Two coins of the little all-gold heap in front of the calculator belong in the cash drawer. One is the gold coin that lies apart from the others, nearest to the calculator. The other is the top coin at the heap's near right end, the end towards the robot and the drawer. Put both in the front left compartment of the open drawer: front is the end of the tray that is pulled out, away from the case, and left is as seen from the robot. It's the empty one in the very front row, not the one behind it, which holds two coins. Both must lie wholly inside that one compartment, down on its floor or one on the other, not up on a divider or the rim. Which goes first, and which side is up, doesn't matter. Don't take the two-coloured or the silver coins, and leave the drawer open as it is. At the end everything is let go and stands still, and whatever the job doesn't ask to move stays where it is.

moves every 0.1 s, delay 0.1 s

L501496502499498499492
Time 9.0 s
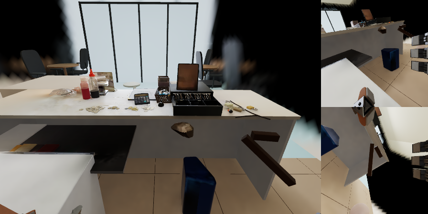C522 R608648320500537593400501499114e606646228 L395643341499534594593465514121e362630266 E500523

R500499502 L502492504498497498492
R500499502 L504485509497493497500e492496498
R501499502 L505479512495491496500e490495498
R501499502 L506471516494488495500
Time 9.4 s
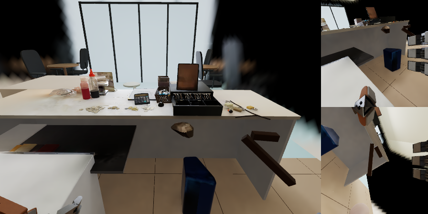C522 R608648320500537593400501499114e606646228 L396639343493540592590463523113e361630267 E500523

L508466518492485494500
L510463520493484493500
L509464520493484493500
L509465520492484493500
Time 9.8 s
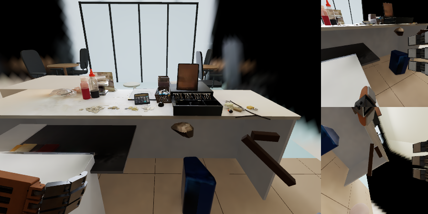C522 R608648320500537593400501499114e606646228 L399626349477553582580461547114e363629271 E500523

L509465521492484493500
L509466521493484494500
L508467521493484494500
L509470522492484493500
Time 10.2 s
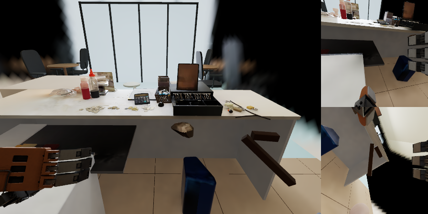C522 R608648320500537593400501499114e606646228 L403612357465565567562462569114e367627278 E500523

L509472523492484494500
L510473525492484494500
L511473527492484494500
L512475529492484494500
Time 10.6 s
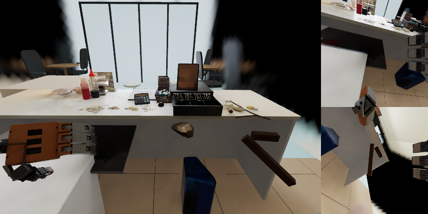C522 R608648320500537593400501499114e606646228 L407602366458577548540468586114e371623286 E500523

L512477531492484494500
L513480533492484494500
L513482534492483494500
L514484534491483494500
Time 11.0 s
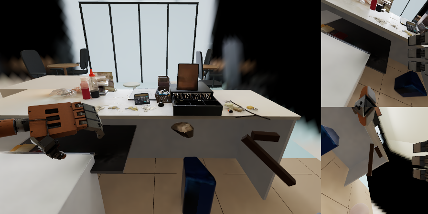C522 R608648320500537593400501499114e606646228 L413593379457586527516478596114e376617295 E500523

L514485535491484494500
L513487532493486495500
L512488529494487496500
L510490524494489496500
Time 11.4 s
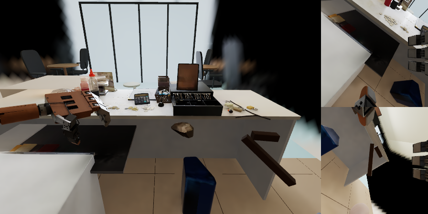C522 R608648320500537593400501499114e606646228 L418588392461592506493490599114e384610303 E500523

L508491520495490496500
L506493515496493497500
L505495512497495499500
L504496508498496499500
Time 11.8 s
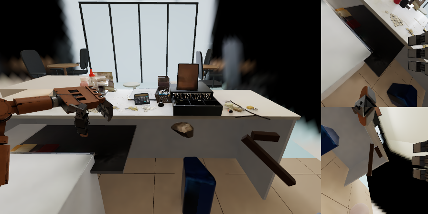C522 R608648320500537593400501499114e606646228 L421586400466594494480498598114e390605308 E500523

L502497505
L501498503
hold
hold
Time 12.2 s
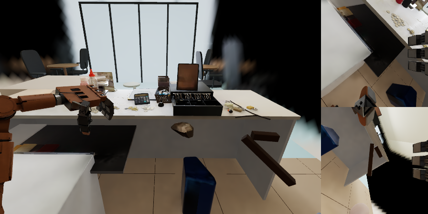C522 R608648320500537593400501499114e606646229 L422585401467594492477500597114e391603309 E500523

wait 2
B505499499
B510497499
B514496499
B518495498
B518494498
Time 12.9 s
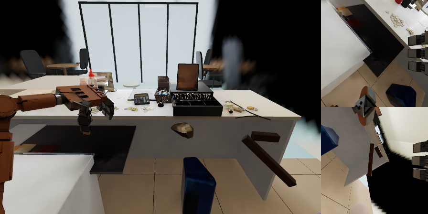C522 R608648320500537593400501499114e606646229 L423585402467594492477500597114e392603310 E500523

B519493498
B519493498
B519493498
B519493498
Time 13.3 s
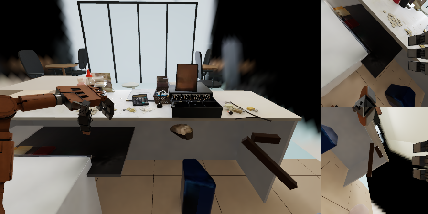C522 R606648325500537593400501499114e604646234 L420585407467594492477500597114e389604314 E500523

B519494498
B518494498
B518494498
B518493498
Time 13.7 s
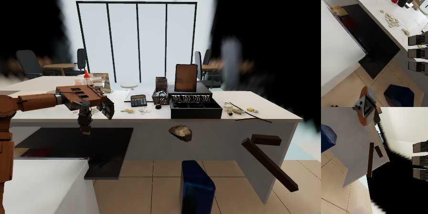C522 R606647323499537593400501498114e605646232 L420584403467594492476500597114e390603311 E500523

B518493498
B519493498
B519493498
B519493498
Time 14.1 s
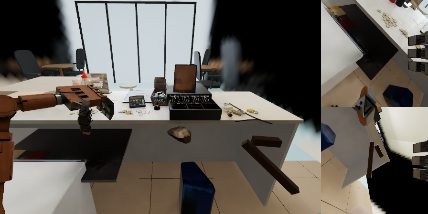C523 R606649321499537593400501498114e605647230 L420586402467594492476500597114e390604309 E500523

B519493498
B519494498
B519494497
B519494497
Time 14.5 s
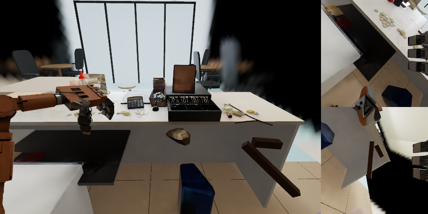C523 R607647322500537593400501499114e606645230 L422584403467594492477500597114e391603311 E500523

B518493498
B518493498
B518493498
B519493498
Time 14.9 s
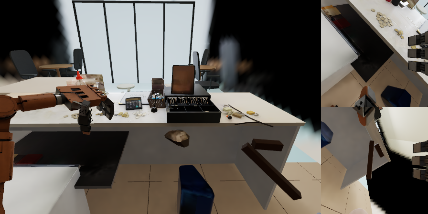C523 R605649321499537593400501498114e604647230 L419586401467594492476500597114e389605309 E500523

B519494498
B519494498
B519494498
B519493498
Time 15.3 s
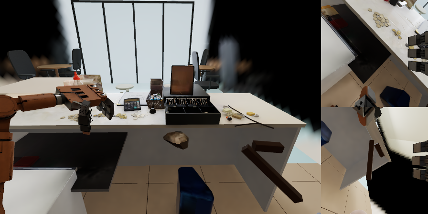C522 R605647324499537593400501498114e604645233 L419584404467594492476500597114e389602312 E500523

B518493498
B518493498
B518493498
B519493497
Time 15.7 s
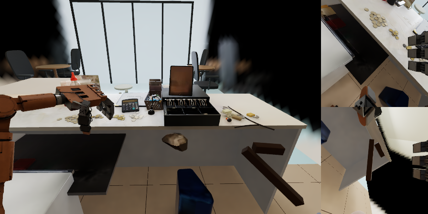C523 R606648321499537593400501499114e605646230 L421585402467594492477500597114e390603310 E500523

B519493498
B519494498
B519494498
B519494498
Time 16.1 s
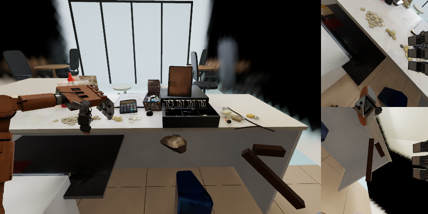C523 R609650327500537593400501499114e607649235 L423587408467594492477500597114e392606316 E500523

B519493498
B519493498
B518493498
B518493498
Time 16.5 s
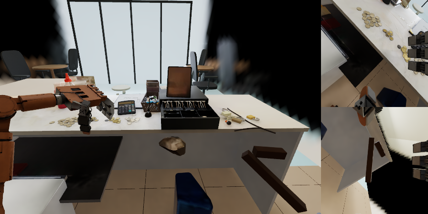C523 R606649323499537593400501498114e605648232 L420586403467594492476500597114e390605310 E500523

B518494497
B519494498
B519494498
B519493498
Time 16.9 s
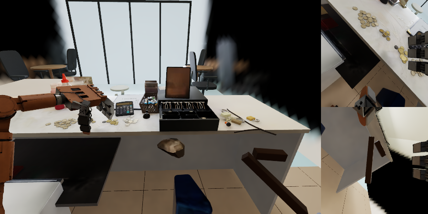C522 R604647324500537593400501499114e603646233 L419584405467594492477500597114e388603313 E500523

B519493498
B519493498
B519493498
B518493498
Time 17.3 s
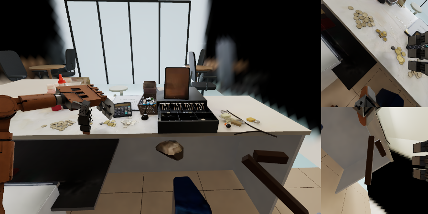C523 R607648323499537593400501499114e606646231 L422585404467594492477500597114e391603311 E500523

B518493498
B518494498
B519494498
B519494497
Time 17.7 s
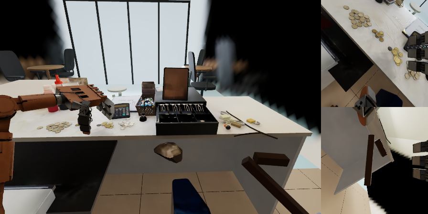C523 R605649321500537593400501500114e603647230 L421586404467594493478500598114e389605312 E500523

B519493497
B519493498
B519493498
B519493498
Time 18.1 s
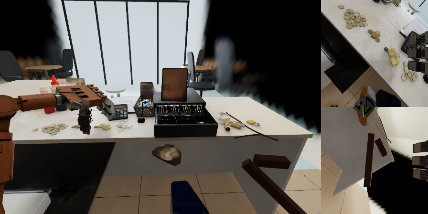C523 R607649323499537593400501498114e606648231 L421587402467594492476500597114e391605309 E500523

B519494498
B518494498
B518494498
B518493498
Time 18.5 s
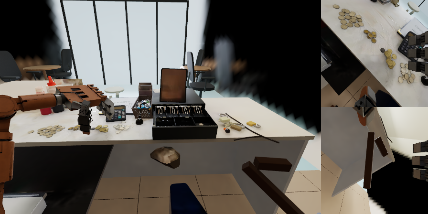C522 R605648323499537593400501499114e604646232 L420585404467594492477500597114e389603311 E500523

B519493498
B519493498
B519493498
B519494498
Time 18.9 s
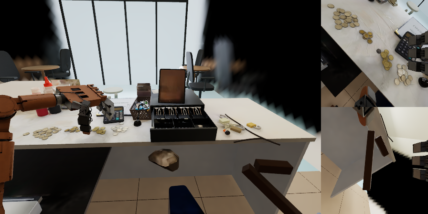C522 R606646322499537593400501499114e605645231 L420583403467594492477500597114e390602311 E500523

B519494498
B519494497
B518493498
B518493498
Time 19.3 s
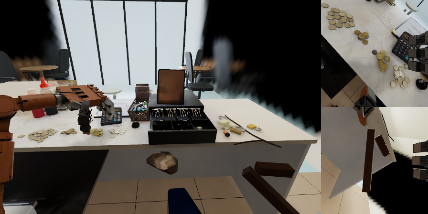C523 R606650320500537593400501499114e605648229 L421587401467594492477500597114e390605309 E500523

B518493498
B514495498
B509496499
B505498499
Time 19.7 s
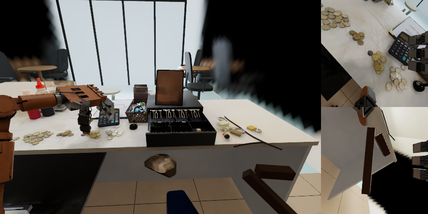C523 R609647321499537593400501498114e608645230 L422584401467594492476500597114e392602308 E500523

hold
hold
hold
hold
L499501499499499501460
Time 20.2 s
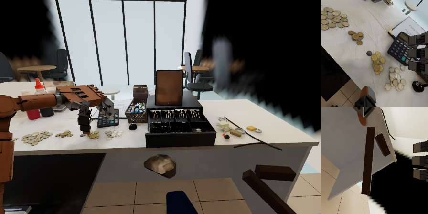C523 R608647321499537593400501498114e608645230 L422584400467594492476500597114e392602307 E500523

L499501499499498503460
L498503500498496506482
L498504500498495507472
L497506499497493510509
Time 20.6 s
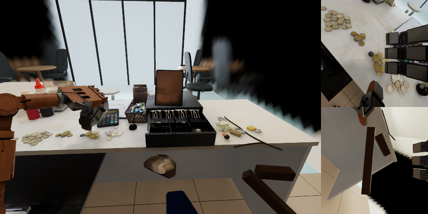C523 R608647321499537593400501498114e608645230 L421585400462592488472501596043e393601308 E500523

L497507499496491512500
L497506499496492512500
L497506500497493511500
L498510501498495507500
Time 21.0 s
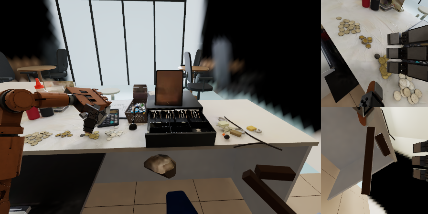C523 R608647321499537593400501498114e608645230 L420588400450584479461500592046e395599309 E500523

L498514501499498503500
L498514501
L500512501
L500507501
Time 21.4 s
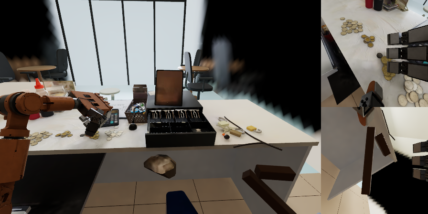C523 R608647321499537593400501498114e608645230 L420593400447581475458500591046e396600309 E500523

L500505501
L500502501
hold
hold
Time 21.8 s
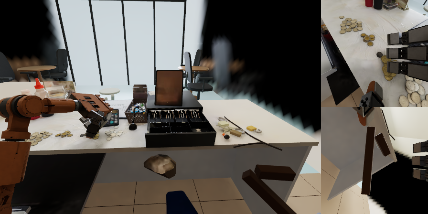C523 R608647321499537593400501498114e608645230 L420595400447581475458500591046e396601308 E500523

hold
L500504501
L499508503
L499509503
L499509503
L500508502
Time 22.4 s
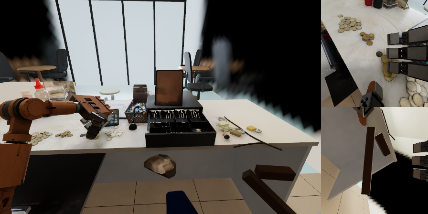C523 R608647321499537593400501498114e608645230 L420597402447581476458500591046e396603307 E500523

L500507501
L500507500
L500507500
L500504498
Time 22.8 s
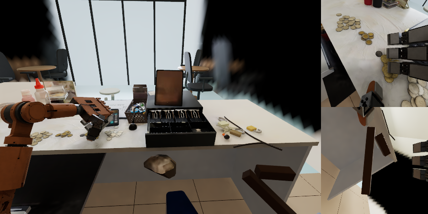C523 R608647321499537593400501498114e608645230 L419599402446581477458499591046e396604306 E500523

L501502496
L501502491
L501503487
L501504486
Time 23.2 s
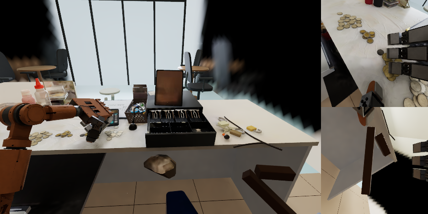C523 R608647321499537593400501498114e608645230 L419600400447581477458499591046e396606305 E500523

L501504486
L501502489
L500502489
L500501487
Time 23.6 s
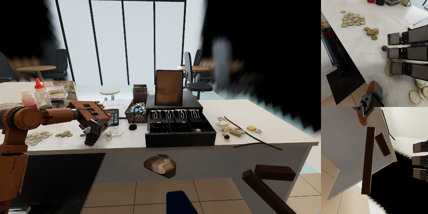C523 R608647321499537593400501498114e608645230 L420601395447581477459499591046e395609303 E500523

L501501486
L501501486
L501501486
L501501486
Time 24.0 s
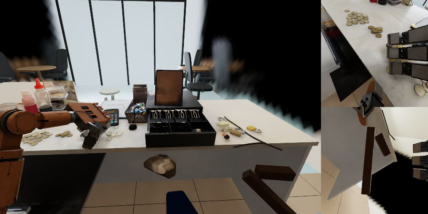C523 R608647321499537593400501498114e608645230 L420601389446581477459499591046e395611301 E500523

L500501486
L500501486
L501501486
L501501490
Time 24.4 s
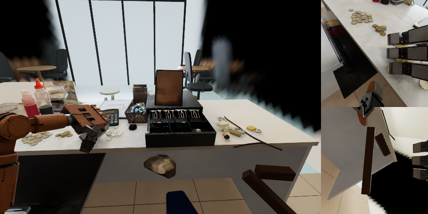C523 R608647321499537593400501498114e608645230 L420601384447581477458499591046e394613300 E500523

L500501494
L500495497
L500489499
L499491501505503499500e488501497
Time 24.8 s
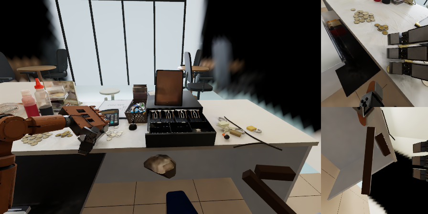C523 R608647321499537593400501498114e608645230 L420601381446581476458500591046e393614299 E500523

L498494503510506497500e481514486
L497500504513508495500
L497502505515509494500
L497504505515509493500
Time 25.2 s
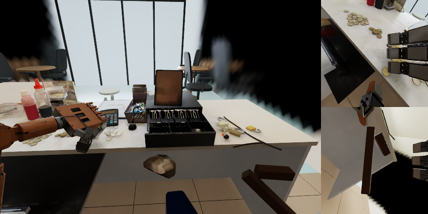C523 R608647321498537593400501498114e608645230 L420598383449586494467487593046e388619293 E500523

L497503505515509493500
L498503504515509493500
L499503503514509493500
L500504502514508494500
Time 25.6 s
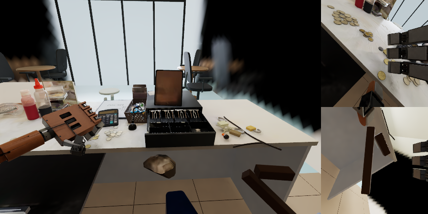C523 R608647321498537593400501498114e608645230 L419599385457588521478467592047e380629278 E500523

L501503501515507495500
L502503500516504498500
L504503499517502499500
L506503497517502500500
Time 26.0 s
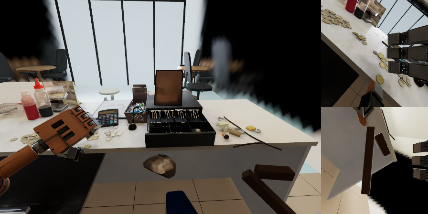C523 R608647321498537593400501498114e608645230 L418599386461580545484446582047e380635265 E500523

L507503496516502499500
L506502497510501499500e529509488
L505502498510501499500
L503502499514501501500
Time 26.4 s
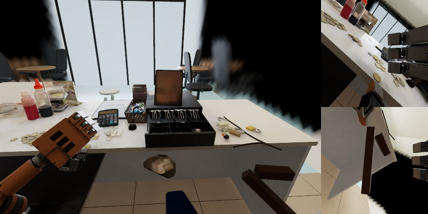C523 R608647321498537593400501498114e608645230 L420600386460568562486429569047e392641257 E500523

L504503498509502499500
L502502499505501499500
L501502499504500501500
L501502499503500501500
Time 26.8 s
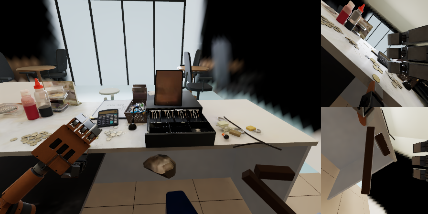C523 R608647321498537593400501498114e608645230 L420601385460559570487421560047e399642255 E500523

L501502499502500501500
L500502500502500501500
L500503500503500501500
L501503499503500501500
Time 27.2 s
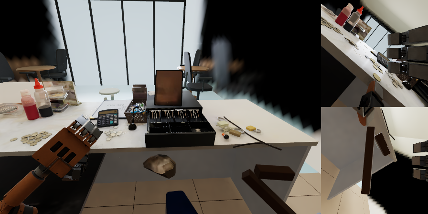C523 R608647321498537593400501498114e608645230 L421601385459556572489418557047e401642254 E500523

L501502499503500500500
L501502500503500501500
L501502500503500501500
L500502499503500501500
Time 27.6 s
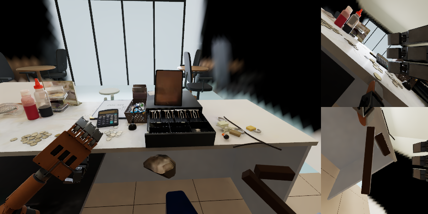C523 R608647321498537593400501498114e608645230 L421602385458552575490416553047e403643254 E500523

L501502499
hold
hold
hold
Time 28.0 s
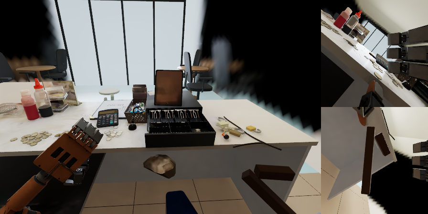C523 R608647321498537593400501498114e608645230 L421603385458550576490414551047e404643254 E500523

hold
L497505502501501500493
L494510504501501500493
L494509504
L497508502
L500510500
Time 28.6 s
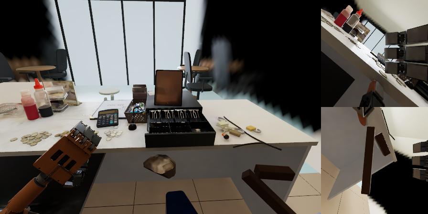C523 R608647321498537593400501498114e608645230 L419607386458549576491414550038e403643254 E500523

L500506500
hold
L503499500500500500494
L505496500500500500494
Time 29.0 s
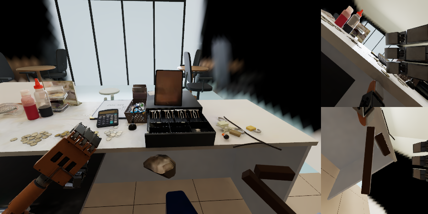C523 R608647321498537593400501498114e608645230 L419608386458548577491413549034e403643254 E500523

L506496501499500500496
L505496501500500500492
L505497501500500500495
L504497502500500500492
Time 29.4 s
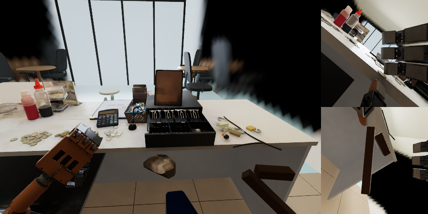C523 R608647321498537593400501498114e608645230 L421606386458548577491414549021e404642254 E500523

L503498501
hold
L502499500500500500495
L503499500500500500495
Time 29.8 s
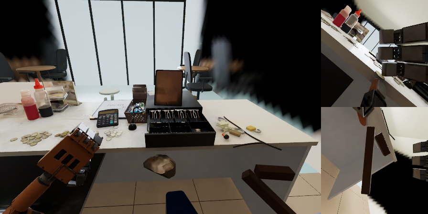C523 R608647321498537593400501498114e608645230 L422606387458548577491414549012e405642255 E500523

L502498501
L501498500
L500499500500500500492
L500499500500500500490
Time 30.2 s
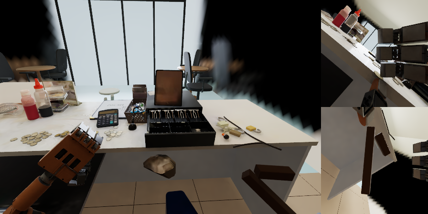C523 R608647321498537593400501498114e608645230 L423605387458548577491414549006e405642255 E500523

hold
hold
hold
hold
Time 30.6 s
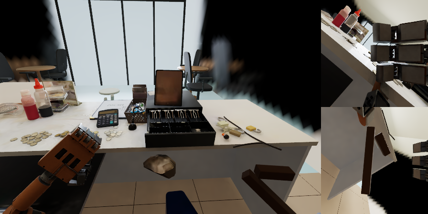C523 R608647321498537593400501498114e608645230 L423605387458548577491414550000e405642255 E500523

hold
L500496500
L500492500
L500488500
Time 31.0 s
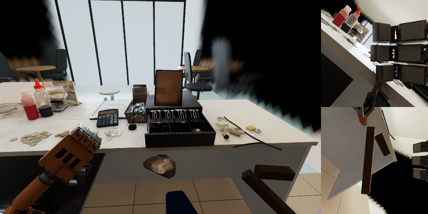C523 R608647321498537593400501498114e608645230 L423605387458549576491414550000e405642255 E500523

L500486500
L500485500
L500487500
L500493500
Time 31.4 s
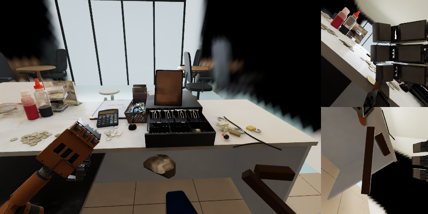C523 R608647321498537593400501498114e608645230 L423600387458549576491414550000e404642256 E500523

L500498500
hold
hold
L498500497499500500540
L496500495499500500540
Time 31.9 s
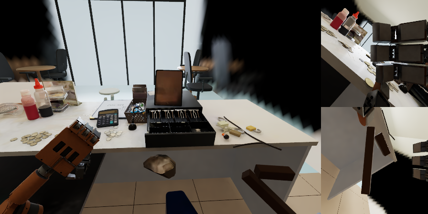C523 R608647321498537593400501498114e608645230 L423598387458549576491414550012e404642257 E500523

L496500494500500500523
L497501494
L497501495
L498500497
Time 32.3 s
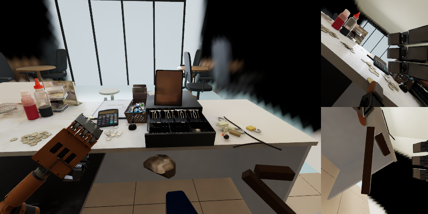C523 R608647321498537593400501498114e608645230 L421598384458549576491414551047e403642255 E500523

L498501498
L498503498
L498504497
L499503498
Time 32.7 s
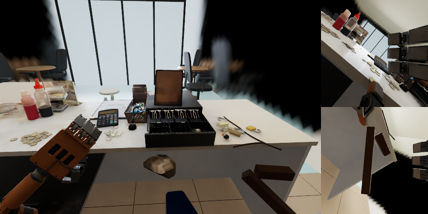C523 R608647321498537593400501498114e608645230 L421599383458550576491414551047e402643254 E500523

L499502498
L499502498
L499502499499500499500
L500502500
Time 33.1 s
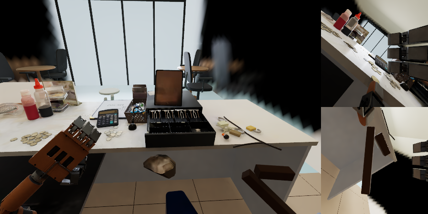C523 R608647321498537593400501498114e608645230 L420600383458550576491414551047e402643253 E500523

L500502500
hold
L500502500
L500502501
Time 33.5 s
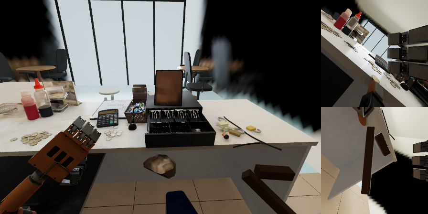C523 R608647321498537593400501498114e608645230 L420600382458550576490415551047e402643253 E500523

L500502501
L500502500
L500503500
L500503500
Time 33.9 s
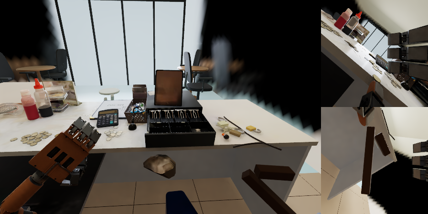C523 R608647321498537593400501498114e608645230 L420601383458550576490415551047e402643252 E500523

L500502500
hold
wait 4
L500503502
L501506503501500501500
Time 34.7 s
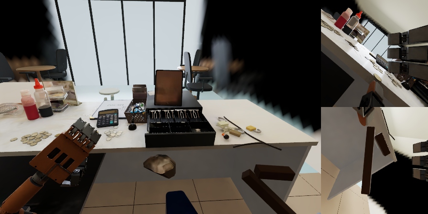C523 R608647321498537593400501498114e608645230 L420603383458550576490415551047e403643252 E500523

L501506503
L501505503
L501503504
L500501504
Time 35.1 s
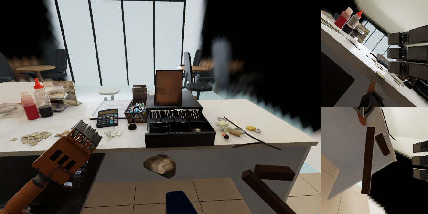C523 R608647321498537593400501498114e608645230 L420605384458549576491414551047e403643253 E500523

L500499505
L500499505
L500499504
L500500502
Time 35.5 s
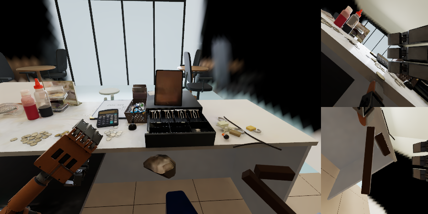C523 R608647321498537593400501498114e608645230 L420605386458550576491414551047e403642254 E500523

L500500501500500500479
L500499500500500500479
L500499500500500500505
hold
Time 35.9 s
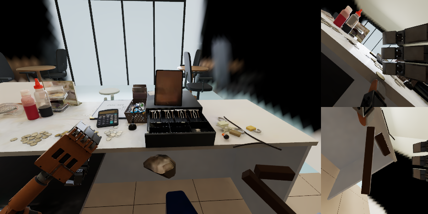C523 R608647321498537593400501498114e608645230 L420605386458549576491414551026e403642255 E500523

hold
hold
hold
hold
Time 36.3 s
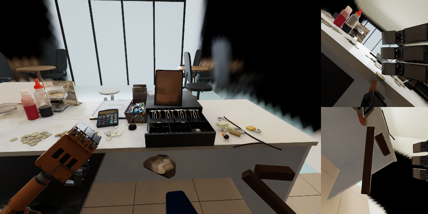C523 R608647321498537593400501498114e608645230 L420605386458549576491414551025e403642255 E500523

L500501500
L500503500
L500503500
L500503500
L500502500
L500502500
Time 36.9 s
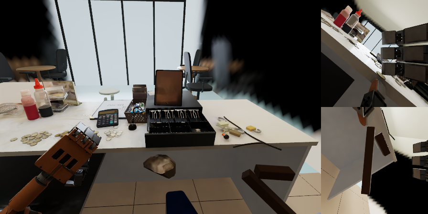C523 R608647321498537593400501498114e608645230 L420606386458549576491414550025e403642255 E500523

L500503500
L500502500
hold
L502499501500500500492
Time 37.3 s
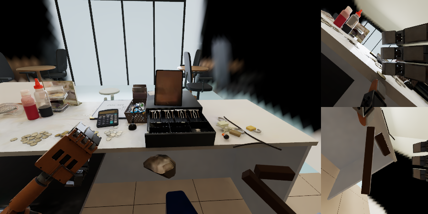C523 R608647321498537593400501498114e608645230 L420606386458549577491414550025e404642255 E500523

L504498501500500500492
L503498501
hold
hold
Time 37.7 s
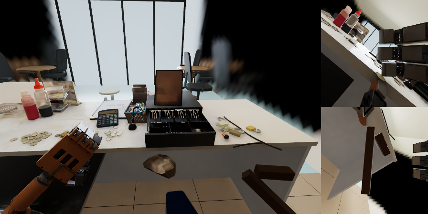C523 R608647321498537593400501498114e608645230 L421606387458549576491414550016e404642255 E500523

hold
hold
hold
L502500500500500500494
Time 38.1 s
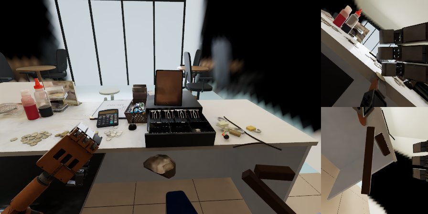C523 R608647321498537593400501498114e608645230 L421606387458549576491414550016e404642255 E500523

L503499500500500500494
L502498500
L500498500
L500499500500500500493
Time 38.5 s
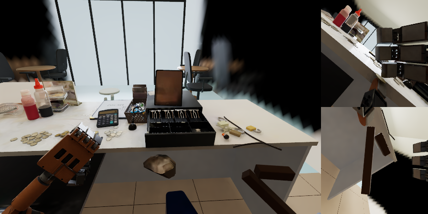C523 R608647321498537593400501498114e608645230 L422606387458549576491414550009e405642255 E500523

L500499500500500500492
hold
hold
hold
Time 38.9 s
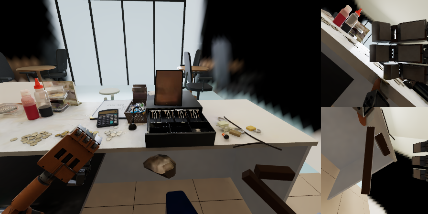C523 R608647321498537593400501498114e608645230 L422606387458550576491414551000e405642255 E500523

hold
hold
L500496500
L500492500
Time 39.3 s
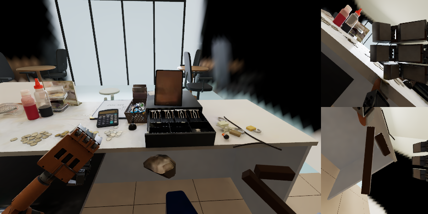C523 R608647321498537593400501498114e608645230 L422605387458550576491414551000e404642255 E500523

L500488500
L500486500
L500485500
L500487500
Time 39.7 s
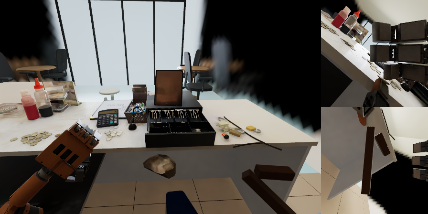C523 R608647321498537593400501498114e608645230 L422600387458550576490414551000e404642256 E500523

L500493501
L499498501
hold
hold
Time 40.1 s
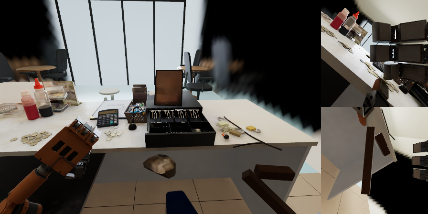C523 R608647321498537593400501498114e608645230 L422598387458549576491414550000e403642257 E500523

hold
L505496500498501499500
L509492501496502499500
L517483502493502498500
L524477503491503497500
L532469505488504496500
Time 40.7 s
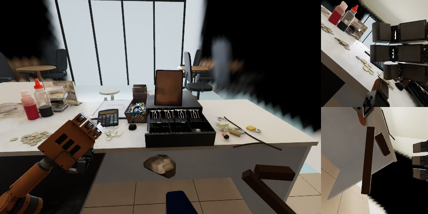C523 R608647321498537593400501498114e608645230 L426595387462556573490418557000e401641259 E500523

L538465506484504495500
L541467507484503496500
L542472508485501497500
L546481509485498497500e524477539
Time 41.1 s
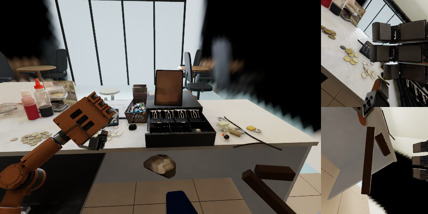C523 R608647321498537593400501498114e608645230 L445582389474577558488438577000e396633275 E500523

L548488510485496497500e556480531
L552494509483495496500
L553497509482495496500
L554498509483496496500
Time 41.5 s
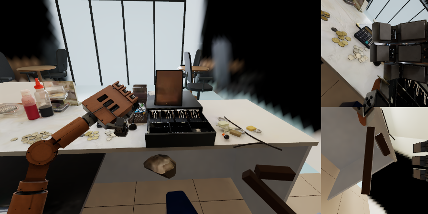C523 R608647321498537593400501498114e608645230 L466578393478591536480460589000e415624288 E500523

L555498508483496496500
L551498506483497496500e545464510
L546498505485497496500e531465511
L535500506489497498500
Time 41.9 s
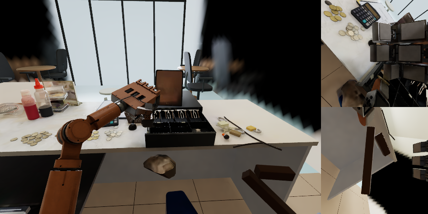C523 R608647321499537593400501498114e608645230 L488578396484598511474485595000e439610292 E500523

L530501504490498498500
L521504502493499498500e499488509
L512507502497499500500e491497508
L506507502
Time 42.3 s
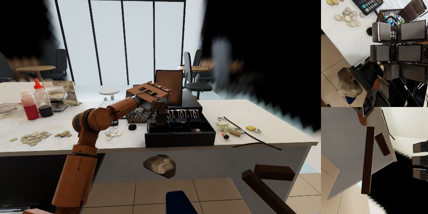C523 R608647321498537593400501498114e608645230 L500579398487599498471498596000e444602295 E500523

L504505501499500500500
L501502500e491500506
Le490500506
L498500501
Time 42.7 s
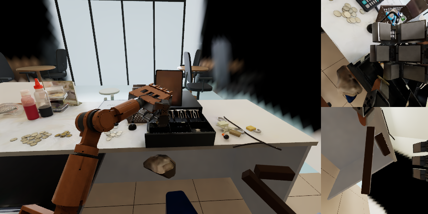C523 R608647321498537593400501498114e608645230 L501581398487599496471500596000e442602296 E500523

hold
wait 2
L500505501
L499509502
L498511502
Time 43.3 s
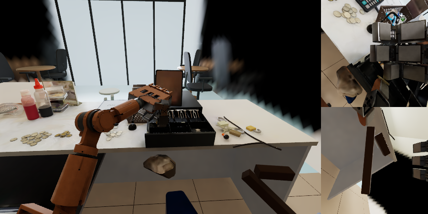C523 R608647321498537593400501498114e608645230 L501582398487599497471500596000e440603297 E500523

L498512501e489507501
L498512501e489507501
L497512502500499501500
L499507501
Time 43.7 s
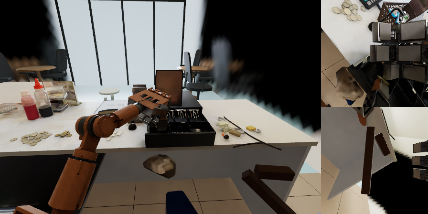C523 R608647321498537593400501498114e608645230 L500587399487599496471500596000e437606297 E500523

L500502500
hold
L500496499500500500531
L500491498500500500531
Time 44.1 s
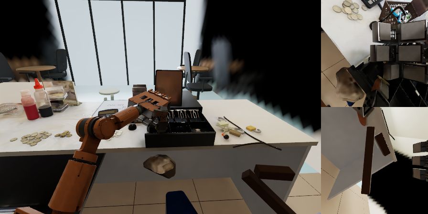C523 R608647321498537593400501498114e608645230 L500588399486599496470500595010e437606296 E500523

L500487498500500499528
L500486498500500500513
L500488499
L501488499
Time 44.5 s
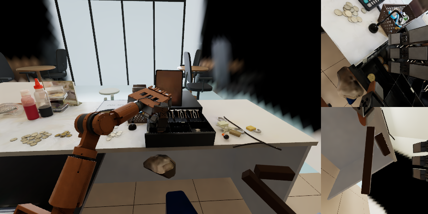C523 R608647321498537593400501498114e608645230 L500584398487599496470500595047e438604297 E500523

L500486498
L500487498
L500493499
Le496499503
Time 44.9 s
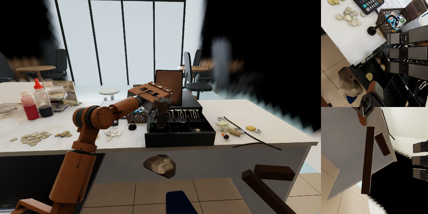C523 R608647321498537593400501498114e608645230 L500579398486599496470500595047e439601298 E500523

Le495500502
hold
hold
hold
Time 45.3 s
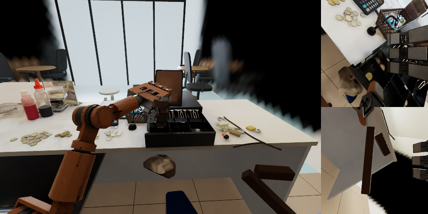C523 R608647321498537593400501498114e608645230 L500579398486599496470500595047e438601299 E500523

L494500501500499501500
L488500503499499502500
L476500505498499505500
L466500507497498508500
L455500508496497510500
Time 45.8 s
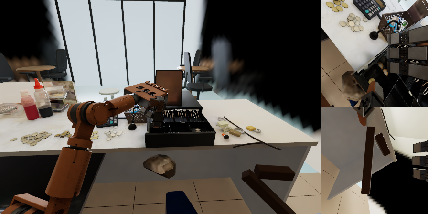C523 R608647321498537593400501498114e608645230 L493579399481598494469500595047e435599302 E500523

L447499510496497512500
L443499511495497513500
L443499511495496513500
L443499510495496513500
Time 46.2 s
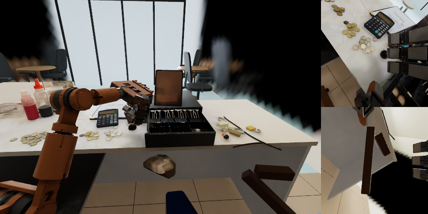C523 R608647321498537593400501498114e608645230 L471579403465593486464500593047e426593308 E500523

L443499510495497512500
L443502510496497512500
L443506510496497512500
L445512509497498506500
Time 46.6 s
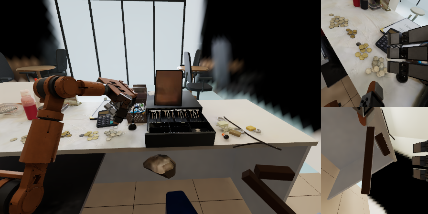C523 R608647321498537593400501498114e608645230 L450579406451585479460499592047e418587313 E500523

L446516509e478513499
L451520507e481518496
L457521506
L469521505
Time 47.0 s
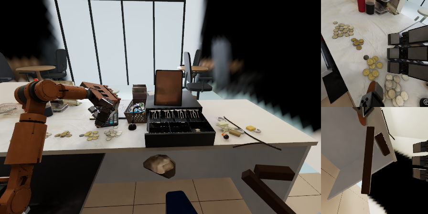C523 R608647321498537593400501498114e608645230 L425587410447581476459500591047e408591313 E500523

L479521504
L491518503
L498515502
L500509502
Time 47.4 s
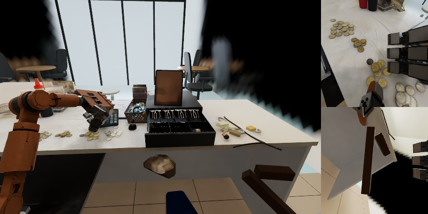C523 R608647321498537593400501498114e608645230 L418594412447581476459500591047e403596311 E500523

L500506501
L500503500
hold
hold
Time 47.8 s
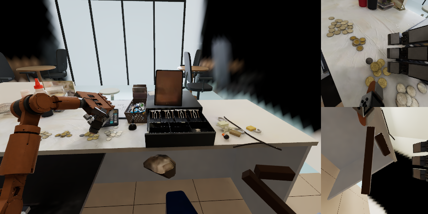C523 R608647321498537593400501498114e608645230 L418596412447581476459500591047e403597311 E500523

hold
L498503501
L497506502
L498507501
L498507501500500501500
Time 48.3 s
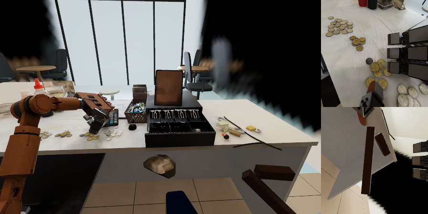C523 R608647321498537593400501498114e608645230 L418598412447581476459500591047e403598310 E500523

L498507501
L499506500
L500506500
L500506500
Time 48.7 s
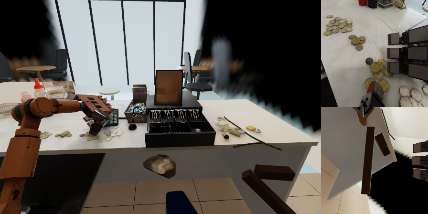C523 R608647321498537593400501498114e608645230 L417600413446581476459499591046e402599309 E500523

L502504500
L503502500
L509501501
L513501501
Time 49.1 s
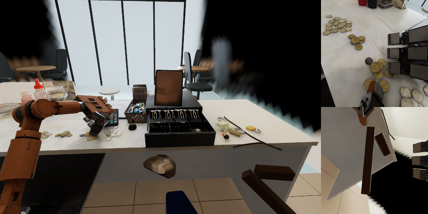C523 R608647321498537593400501498114e608645230 L417601413446581477459498591046e403600309 E500523

L515500501
L511500501
L509500496
L509501491
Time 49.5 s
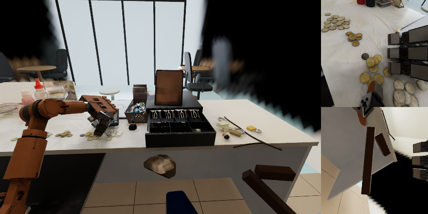C523 R608647321498537593400501498114e608645230 L422601414446581477459499591047e405600309 E500523

L511502489
L507501493
L506501492
L507500489
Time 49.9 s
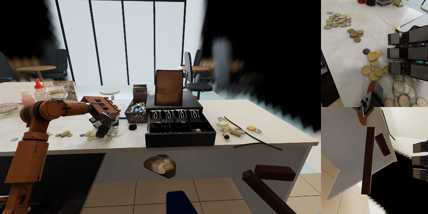C523 R608647321498537593400501498114e608645230 L426601410446581477459498591047e407602308 E500523

L508501488
L505501491
L504501490
L504501487
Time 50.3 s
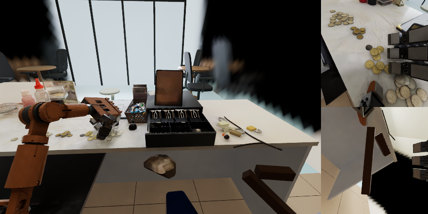C523 R608647321498537593400501498114e608645230 L428601406446581477459499591047e408604307 E500523

L505502486
L503501490
L502501490
L502501487
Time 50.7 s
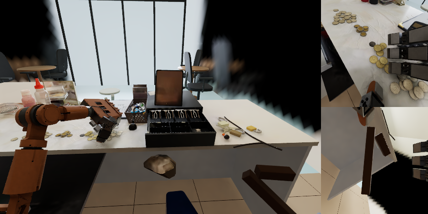C523 R608647321498537593400501498114e608645230 L430601401446581477459498591047e408606305 E500523

L502501485
L501501489e505506495
L501501489e505506495
L501501487
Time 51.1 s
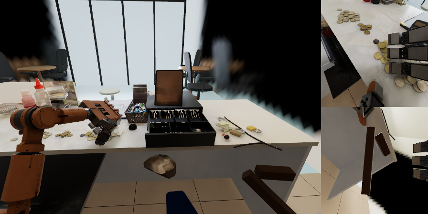C523 R608647321498537593400501498114e608645230 L431601397446581477459498591047e409608304 E500523

L501501486
L501501489
L500501489
L501501487
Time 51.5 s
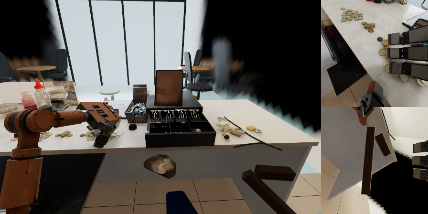C523 R608647321498537593400501498114e608645230 L431601391446581477459499591047e410611302 E500523

L501501485
L500501490
L500501490
L501500487
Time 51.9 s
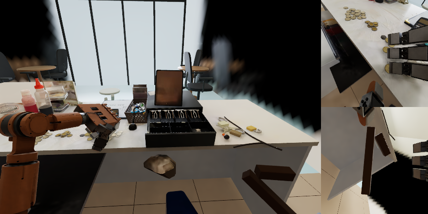C523 R608647321498537593400501498114e608645230 L431601387446581477459499591047e409613300 E500523

L501501485
L501501489
L500501493
L500501495
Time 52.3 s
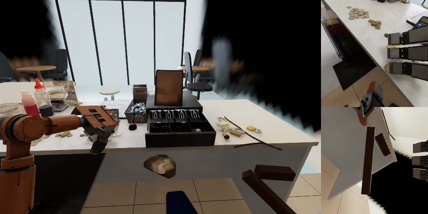C523 R608647321498537593400501498114e608645230 L432601382446581477459499591047e409614299 E500523

L500495497
L500489499
L500491501505502498500
L498494504510505496500e481515488
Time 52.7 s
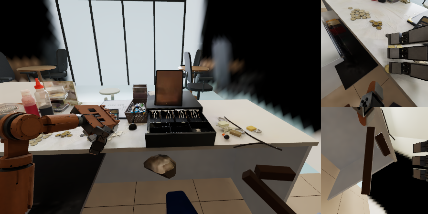C523 R608647321499537593400501498114e608645230 L432599381446581478460498592047e408614299 E500523

L497500505513508494500e474524479
L496502506515509494500
L497503505515509494500
L497503505515509494500
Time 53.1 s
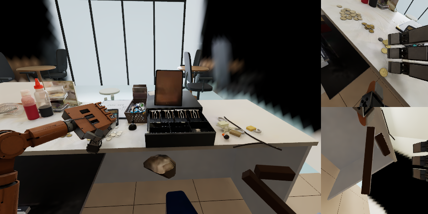C523 R608647321498537593400501498114e608645230 L430599383451587500470483594047e400623291 E500523

L497504505515509493500
L498503504515509493500
L500503502515508494500
L501503501515507495500
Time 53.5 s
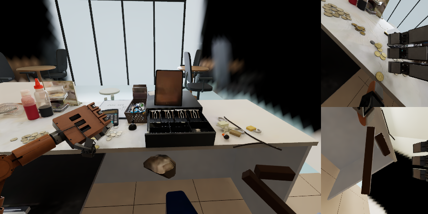C523 R608647321498537593400501498114e608645230 L429599385459587527480462590047e390632276 E500523

L503504500516504498500
L504504499517502500500
L506503497517501500500
L506503497516501499500
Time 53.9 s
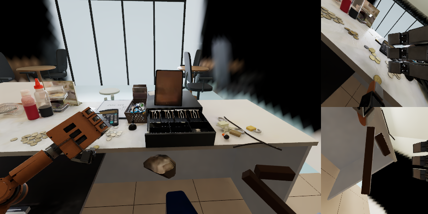C523 R608647321498537593400501498114e608645230 L429599386460576551485439578047e387638263 E500523

L506503497509502498500
L506503498509502499500
L503501499514501501500
L504502498509502499500
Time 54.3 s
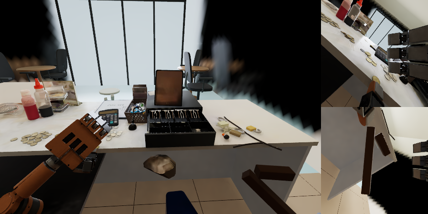C523 R608647321498537593400501498114e608645230 L430600386459564565486425565047e397642256 E500523

L503502498505501499500
L501502499503500501500
L501503499502500501500
L500502500503500501500
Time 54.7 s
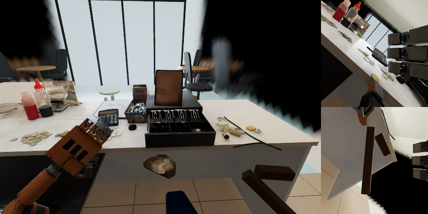C523 R608647321498537593400501498114e608645230 L432601385460559570487420559047e404642254 E500523

L501503500503500501500
L501502499503500501500
L501502499503500501500
L501502499503500501500
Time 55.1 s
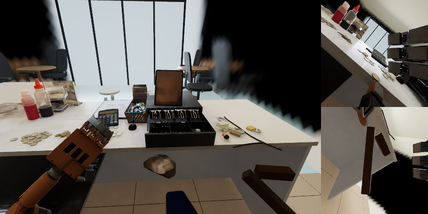C523 R608647321498537593400501498114e608645230 L432602385459554573489417555047e405643253 E500523

L501503499503500501500
L500503500
L501503500502501500500
L501501499503500501500
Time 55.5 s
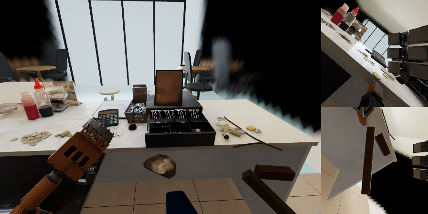C523 R608647321498537593400501498114e608645230 L432603385458551575490415552047e407643252 E500523

L501501499
hold
hold
hold
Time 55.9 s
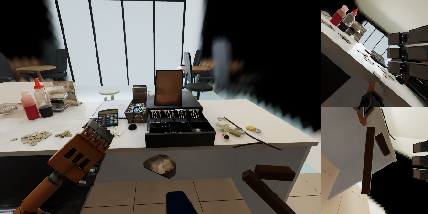C523 R608647321498537593400501498114e608645230 L432603385457549576491414550047e408643252 E500523

hold
L498502500
L496505500500501499500
L496504500
L498502502
L500500505
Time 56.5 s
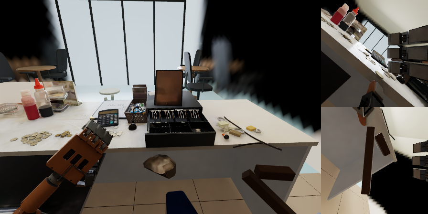C523 R608647321498537593400501498114e608645230 L431605385459550576490414551047e408643252 E500523

L500500506
L500499505
L500500503
L500499501500500500482
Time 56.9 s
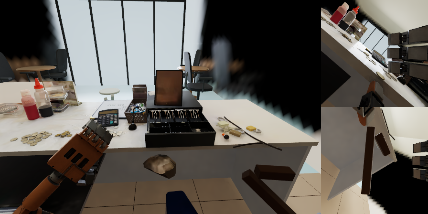C523 R608647321498537593400501498114e608645230 L430605387459550576490414551047e407642254 E500523

L500499501500500500482
L500500500500500500505
hold
hold
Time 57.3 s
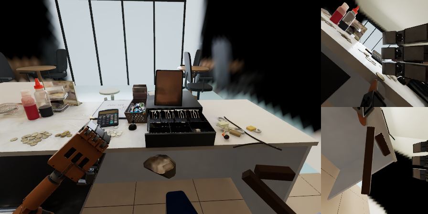C523 R608647321498537593400501498114e608645230 L430605387459550576490414550027e407642254 E500523

hold
hold
hold
hold
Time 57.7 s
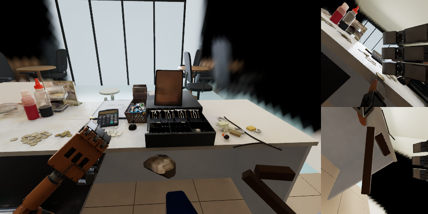C523 R608647321498537593400501498114e608645230 L431605387459550576490414550028e407642254 E500523

hold
L500502500
L500503500
L500503500
L500503500
L500503501
L500503500
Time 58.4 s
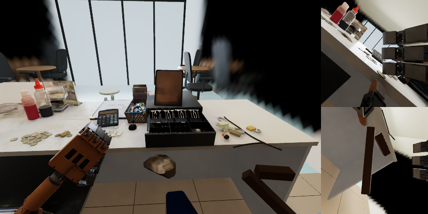C523 R608647321498537593400501498114e608645230 L431606387458549576490414550028e408642254 E500523

L500502500
L500502500
hold
hold
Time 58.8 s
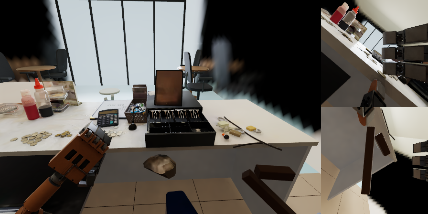C523 R608647321498537593400501498114e608645230 L431606387458549577490414550028e408642254 E500523

L503498501499500500489
L506496502499500500489
L504498501
hold
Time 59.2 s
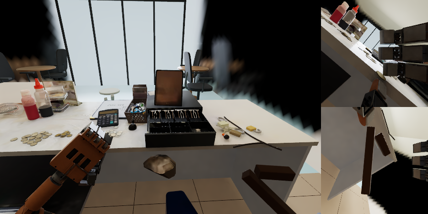C523 R608647321498537593400501498114e608645230 L432606387458550576490414551017e409642254 E500523

hold
hold
hold
hold
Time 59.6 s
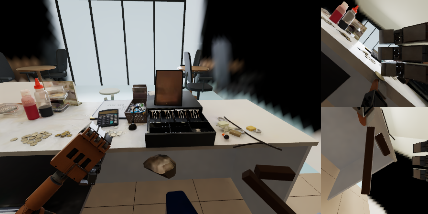C523 R608647321498537593400501498114e608645230 L432606387458550576490414551016e409642254 E500523

L501499500500500500494
L502498501500500500494
L502498501
L501497500
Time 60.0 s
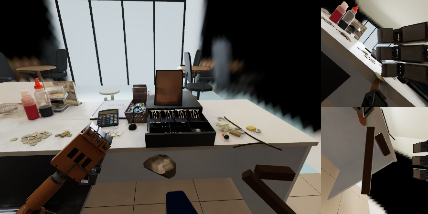C523 R608647321498537593400501498114e608645230 L432606387458550576490414551009e409642254 E500523

L500498500500500500494
L500499500501500501492
hold
hold
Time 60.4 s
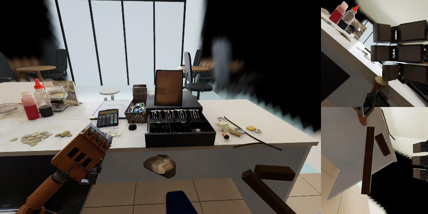C523 R608647321498537593400501498114e608645230 L432605388458550576490414551000e409642254 E500523

hold
hold
hold
L500496500
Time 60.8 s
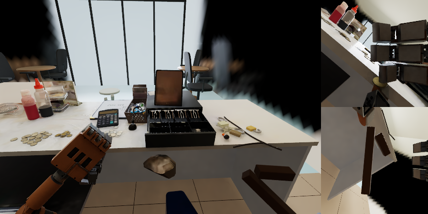C523 R608647321498537593400501498114e608645230 L432605388458550576490414551000e409642254 E500523

L500492500
L500489500
L500486500
L500485500
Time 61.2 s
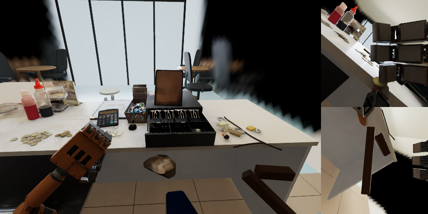C523 R608647321498537593400501498114e608645230 L433602388458550576490414551000e409642255 E500523

L500487500
L500493500
hold
hold
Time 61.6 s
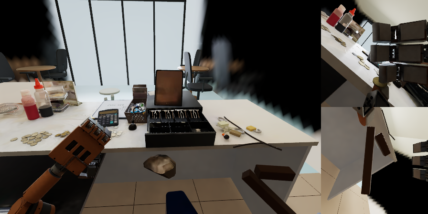C523 R608647321498537593400501498114e608645230 L433598388458550576490414551000e408642257 E500523

hold
L503496501498501499500
L508492502496501498500
L515483506493502497500
L521477508490503497500
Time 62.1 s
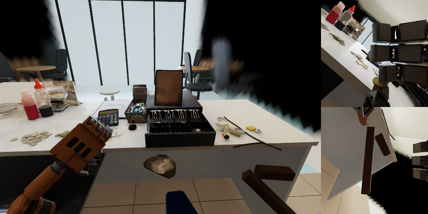C523 R608647321498537593400501498114e608645230 L435596388461555574489417555000e407641259 E500523

L528468510487504496500
L535464512485505495500
L537467512485503496500
L539474511485501497500
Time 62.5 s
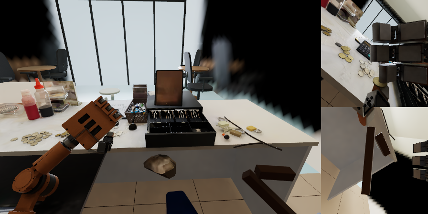C523 R608647321498537593400501498114e608645230 L449584392472573562488433573000e403635273 E500523

L541482509484498497500
L543488508484496497500
L546493507484495497500
L549497506483495496500
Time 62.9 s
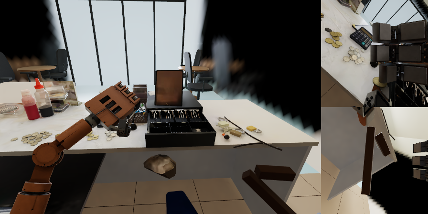C523 R608647321498537593400501498114e608645230 L468578395477588542482454587000e413624287 E500523

L549498505482496496500
L550498504482497495500e554463508
L546497503484497495500e540464508
L540498504486496497500
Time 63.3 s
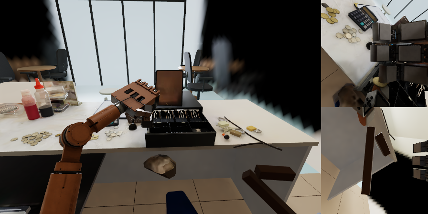C523 R608647321498537593400501498114e608645230 L488578398483597516475480595000e438611291 E500523

L533500503488497498500
L527501502490498498500e500479515
L517505502494499499500e493489513
L510507503497499501500
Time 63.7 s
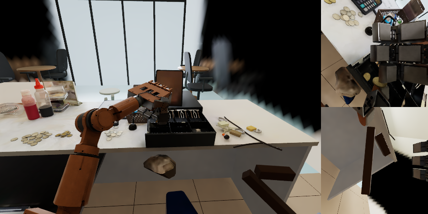C523 R608647321499537593400501498114e608645230 L502578399488599499471498596000e445601295 E500523

L507506501
L505504500e489500506
L502502500e487501507
L498501502
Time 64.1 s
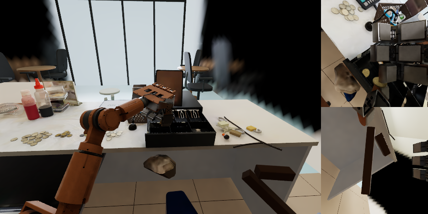C523 R608647321498537593400501498114e608645230 L505581399487599496471500596000e443601297 E500523

hold
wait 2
L501505501
L501511503
L502514504499500500500
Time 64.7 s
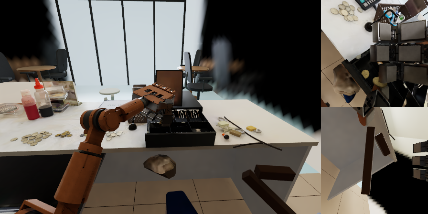C523 R608647321498537593400501498114e608645230 L504582400487599497470499595000e441601297 E500523

L502514504
L502513504499500501500
L502513504e494502502
L502508502e494502502
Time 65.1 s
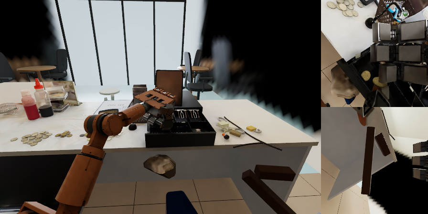C523 R608647321498537593400501498114e608645230 L505588401486599495470501595000e440602297 E500523

L500503501
hold
L500499500500500500514
L500498500500500500514
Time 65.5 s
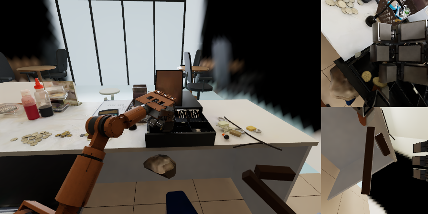C523 R608647321498537593400501498114e608645230 L505590402486599495470501595004e439603297 E500523

L500493500500500500511
L500489499
L500487497500500500529
L500487495500500500529
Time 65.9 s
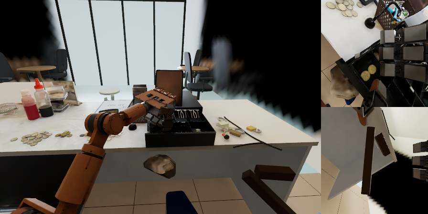C523 R608647321498537593400501498114e608645230 L505587401486599495470501595028e440601298 E500523

L500486495500500500509
L500492497
L500491498
L500488496
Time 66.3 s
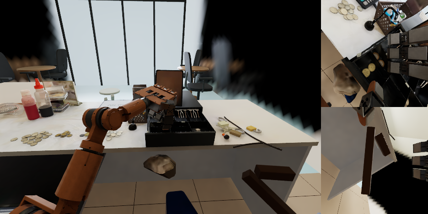C523 R608647321498537593400501498114e608645230 L505583400485599495470501596047e441599299 E500523

L501486495
L501492497
L500497499
hold
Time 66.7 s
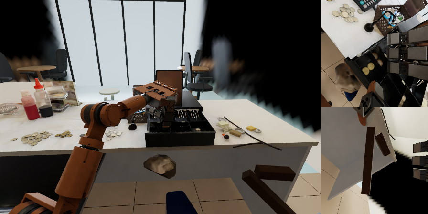C523 R608647321498537593400501498114e608645230 L506578399486599495470501596047e442598299 E500523

hold
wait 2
L499496497500500500540
L497491494500500500540
L494484486501500500518
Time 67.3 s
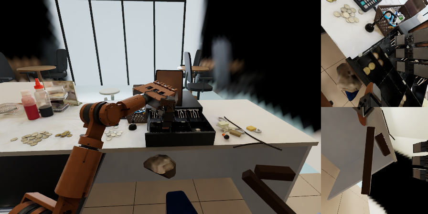C523 R608647321498537593400501498114e608645230 L505577398485599495470501596081e442597299 E500523

L491479480
L486482472503502503500
L483488466506504505500
L485493468506504505500
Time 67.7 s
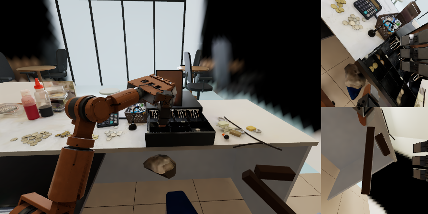C523 R608647321498537593400501498114e608645230 L501569388483599499472496596091e441598299 E500523

L486496473505504504500e482513502
L489497480504503503500e483509503
L491498485504502503500
L495498490502501502500
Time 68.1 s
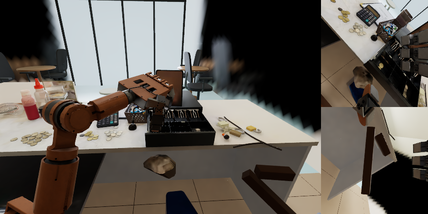C523 R608647321498537593400501498114e608645230 L496567378478597507477488597091e436603299 E500523

L497499494
L499500497
hold
hold
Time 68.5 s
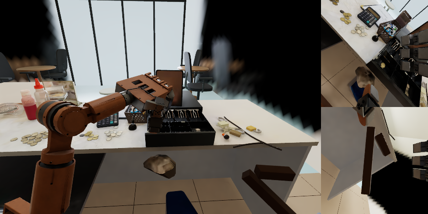C523 R608647321498537593400501498114e608645230 L495567375477597508478487597091e435604299 E500523

hold
hold
hold
hold
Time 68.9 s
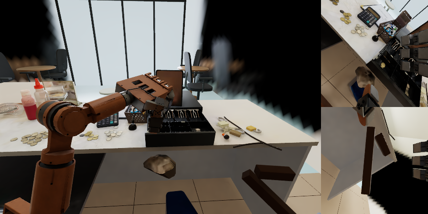C523 R608647321498537593400501498114e608645230 L495567375477597508478487597091e435604299 E500523

hold
hold
hold
hold
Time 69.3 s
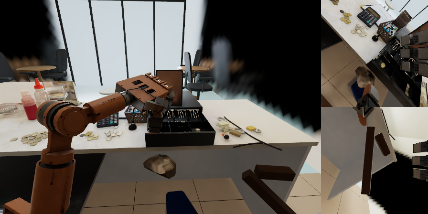C523 R608647321498537593400501498114e608645230 L495567375477597508478487597091e435604299 E500523

hold
hold
hold
hold
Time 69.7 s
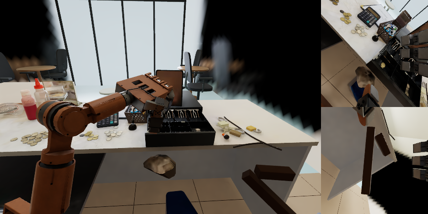C523 R608647321498537593400501498114e608645230 L495567375477597508478487597091e435604299 E500523

done
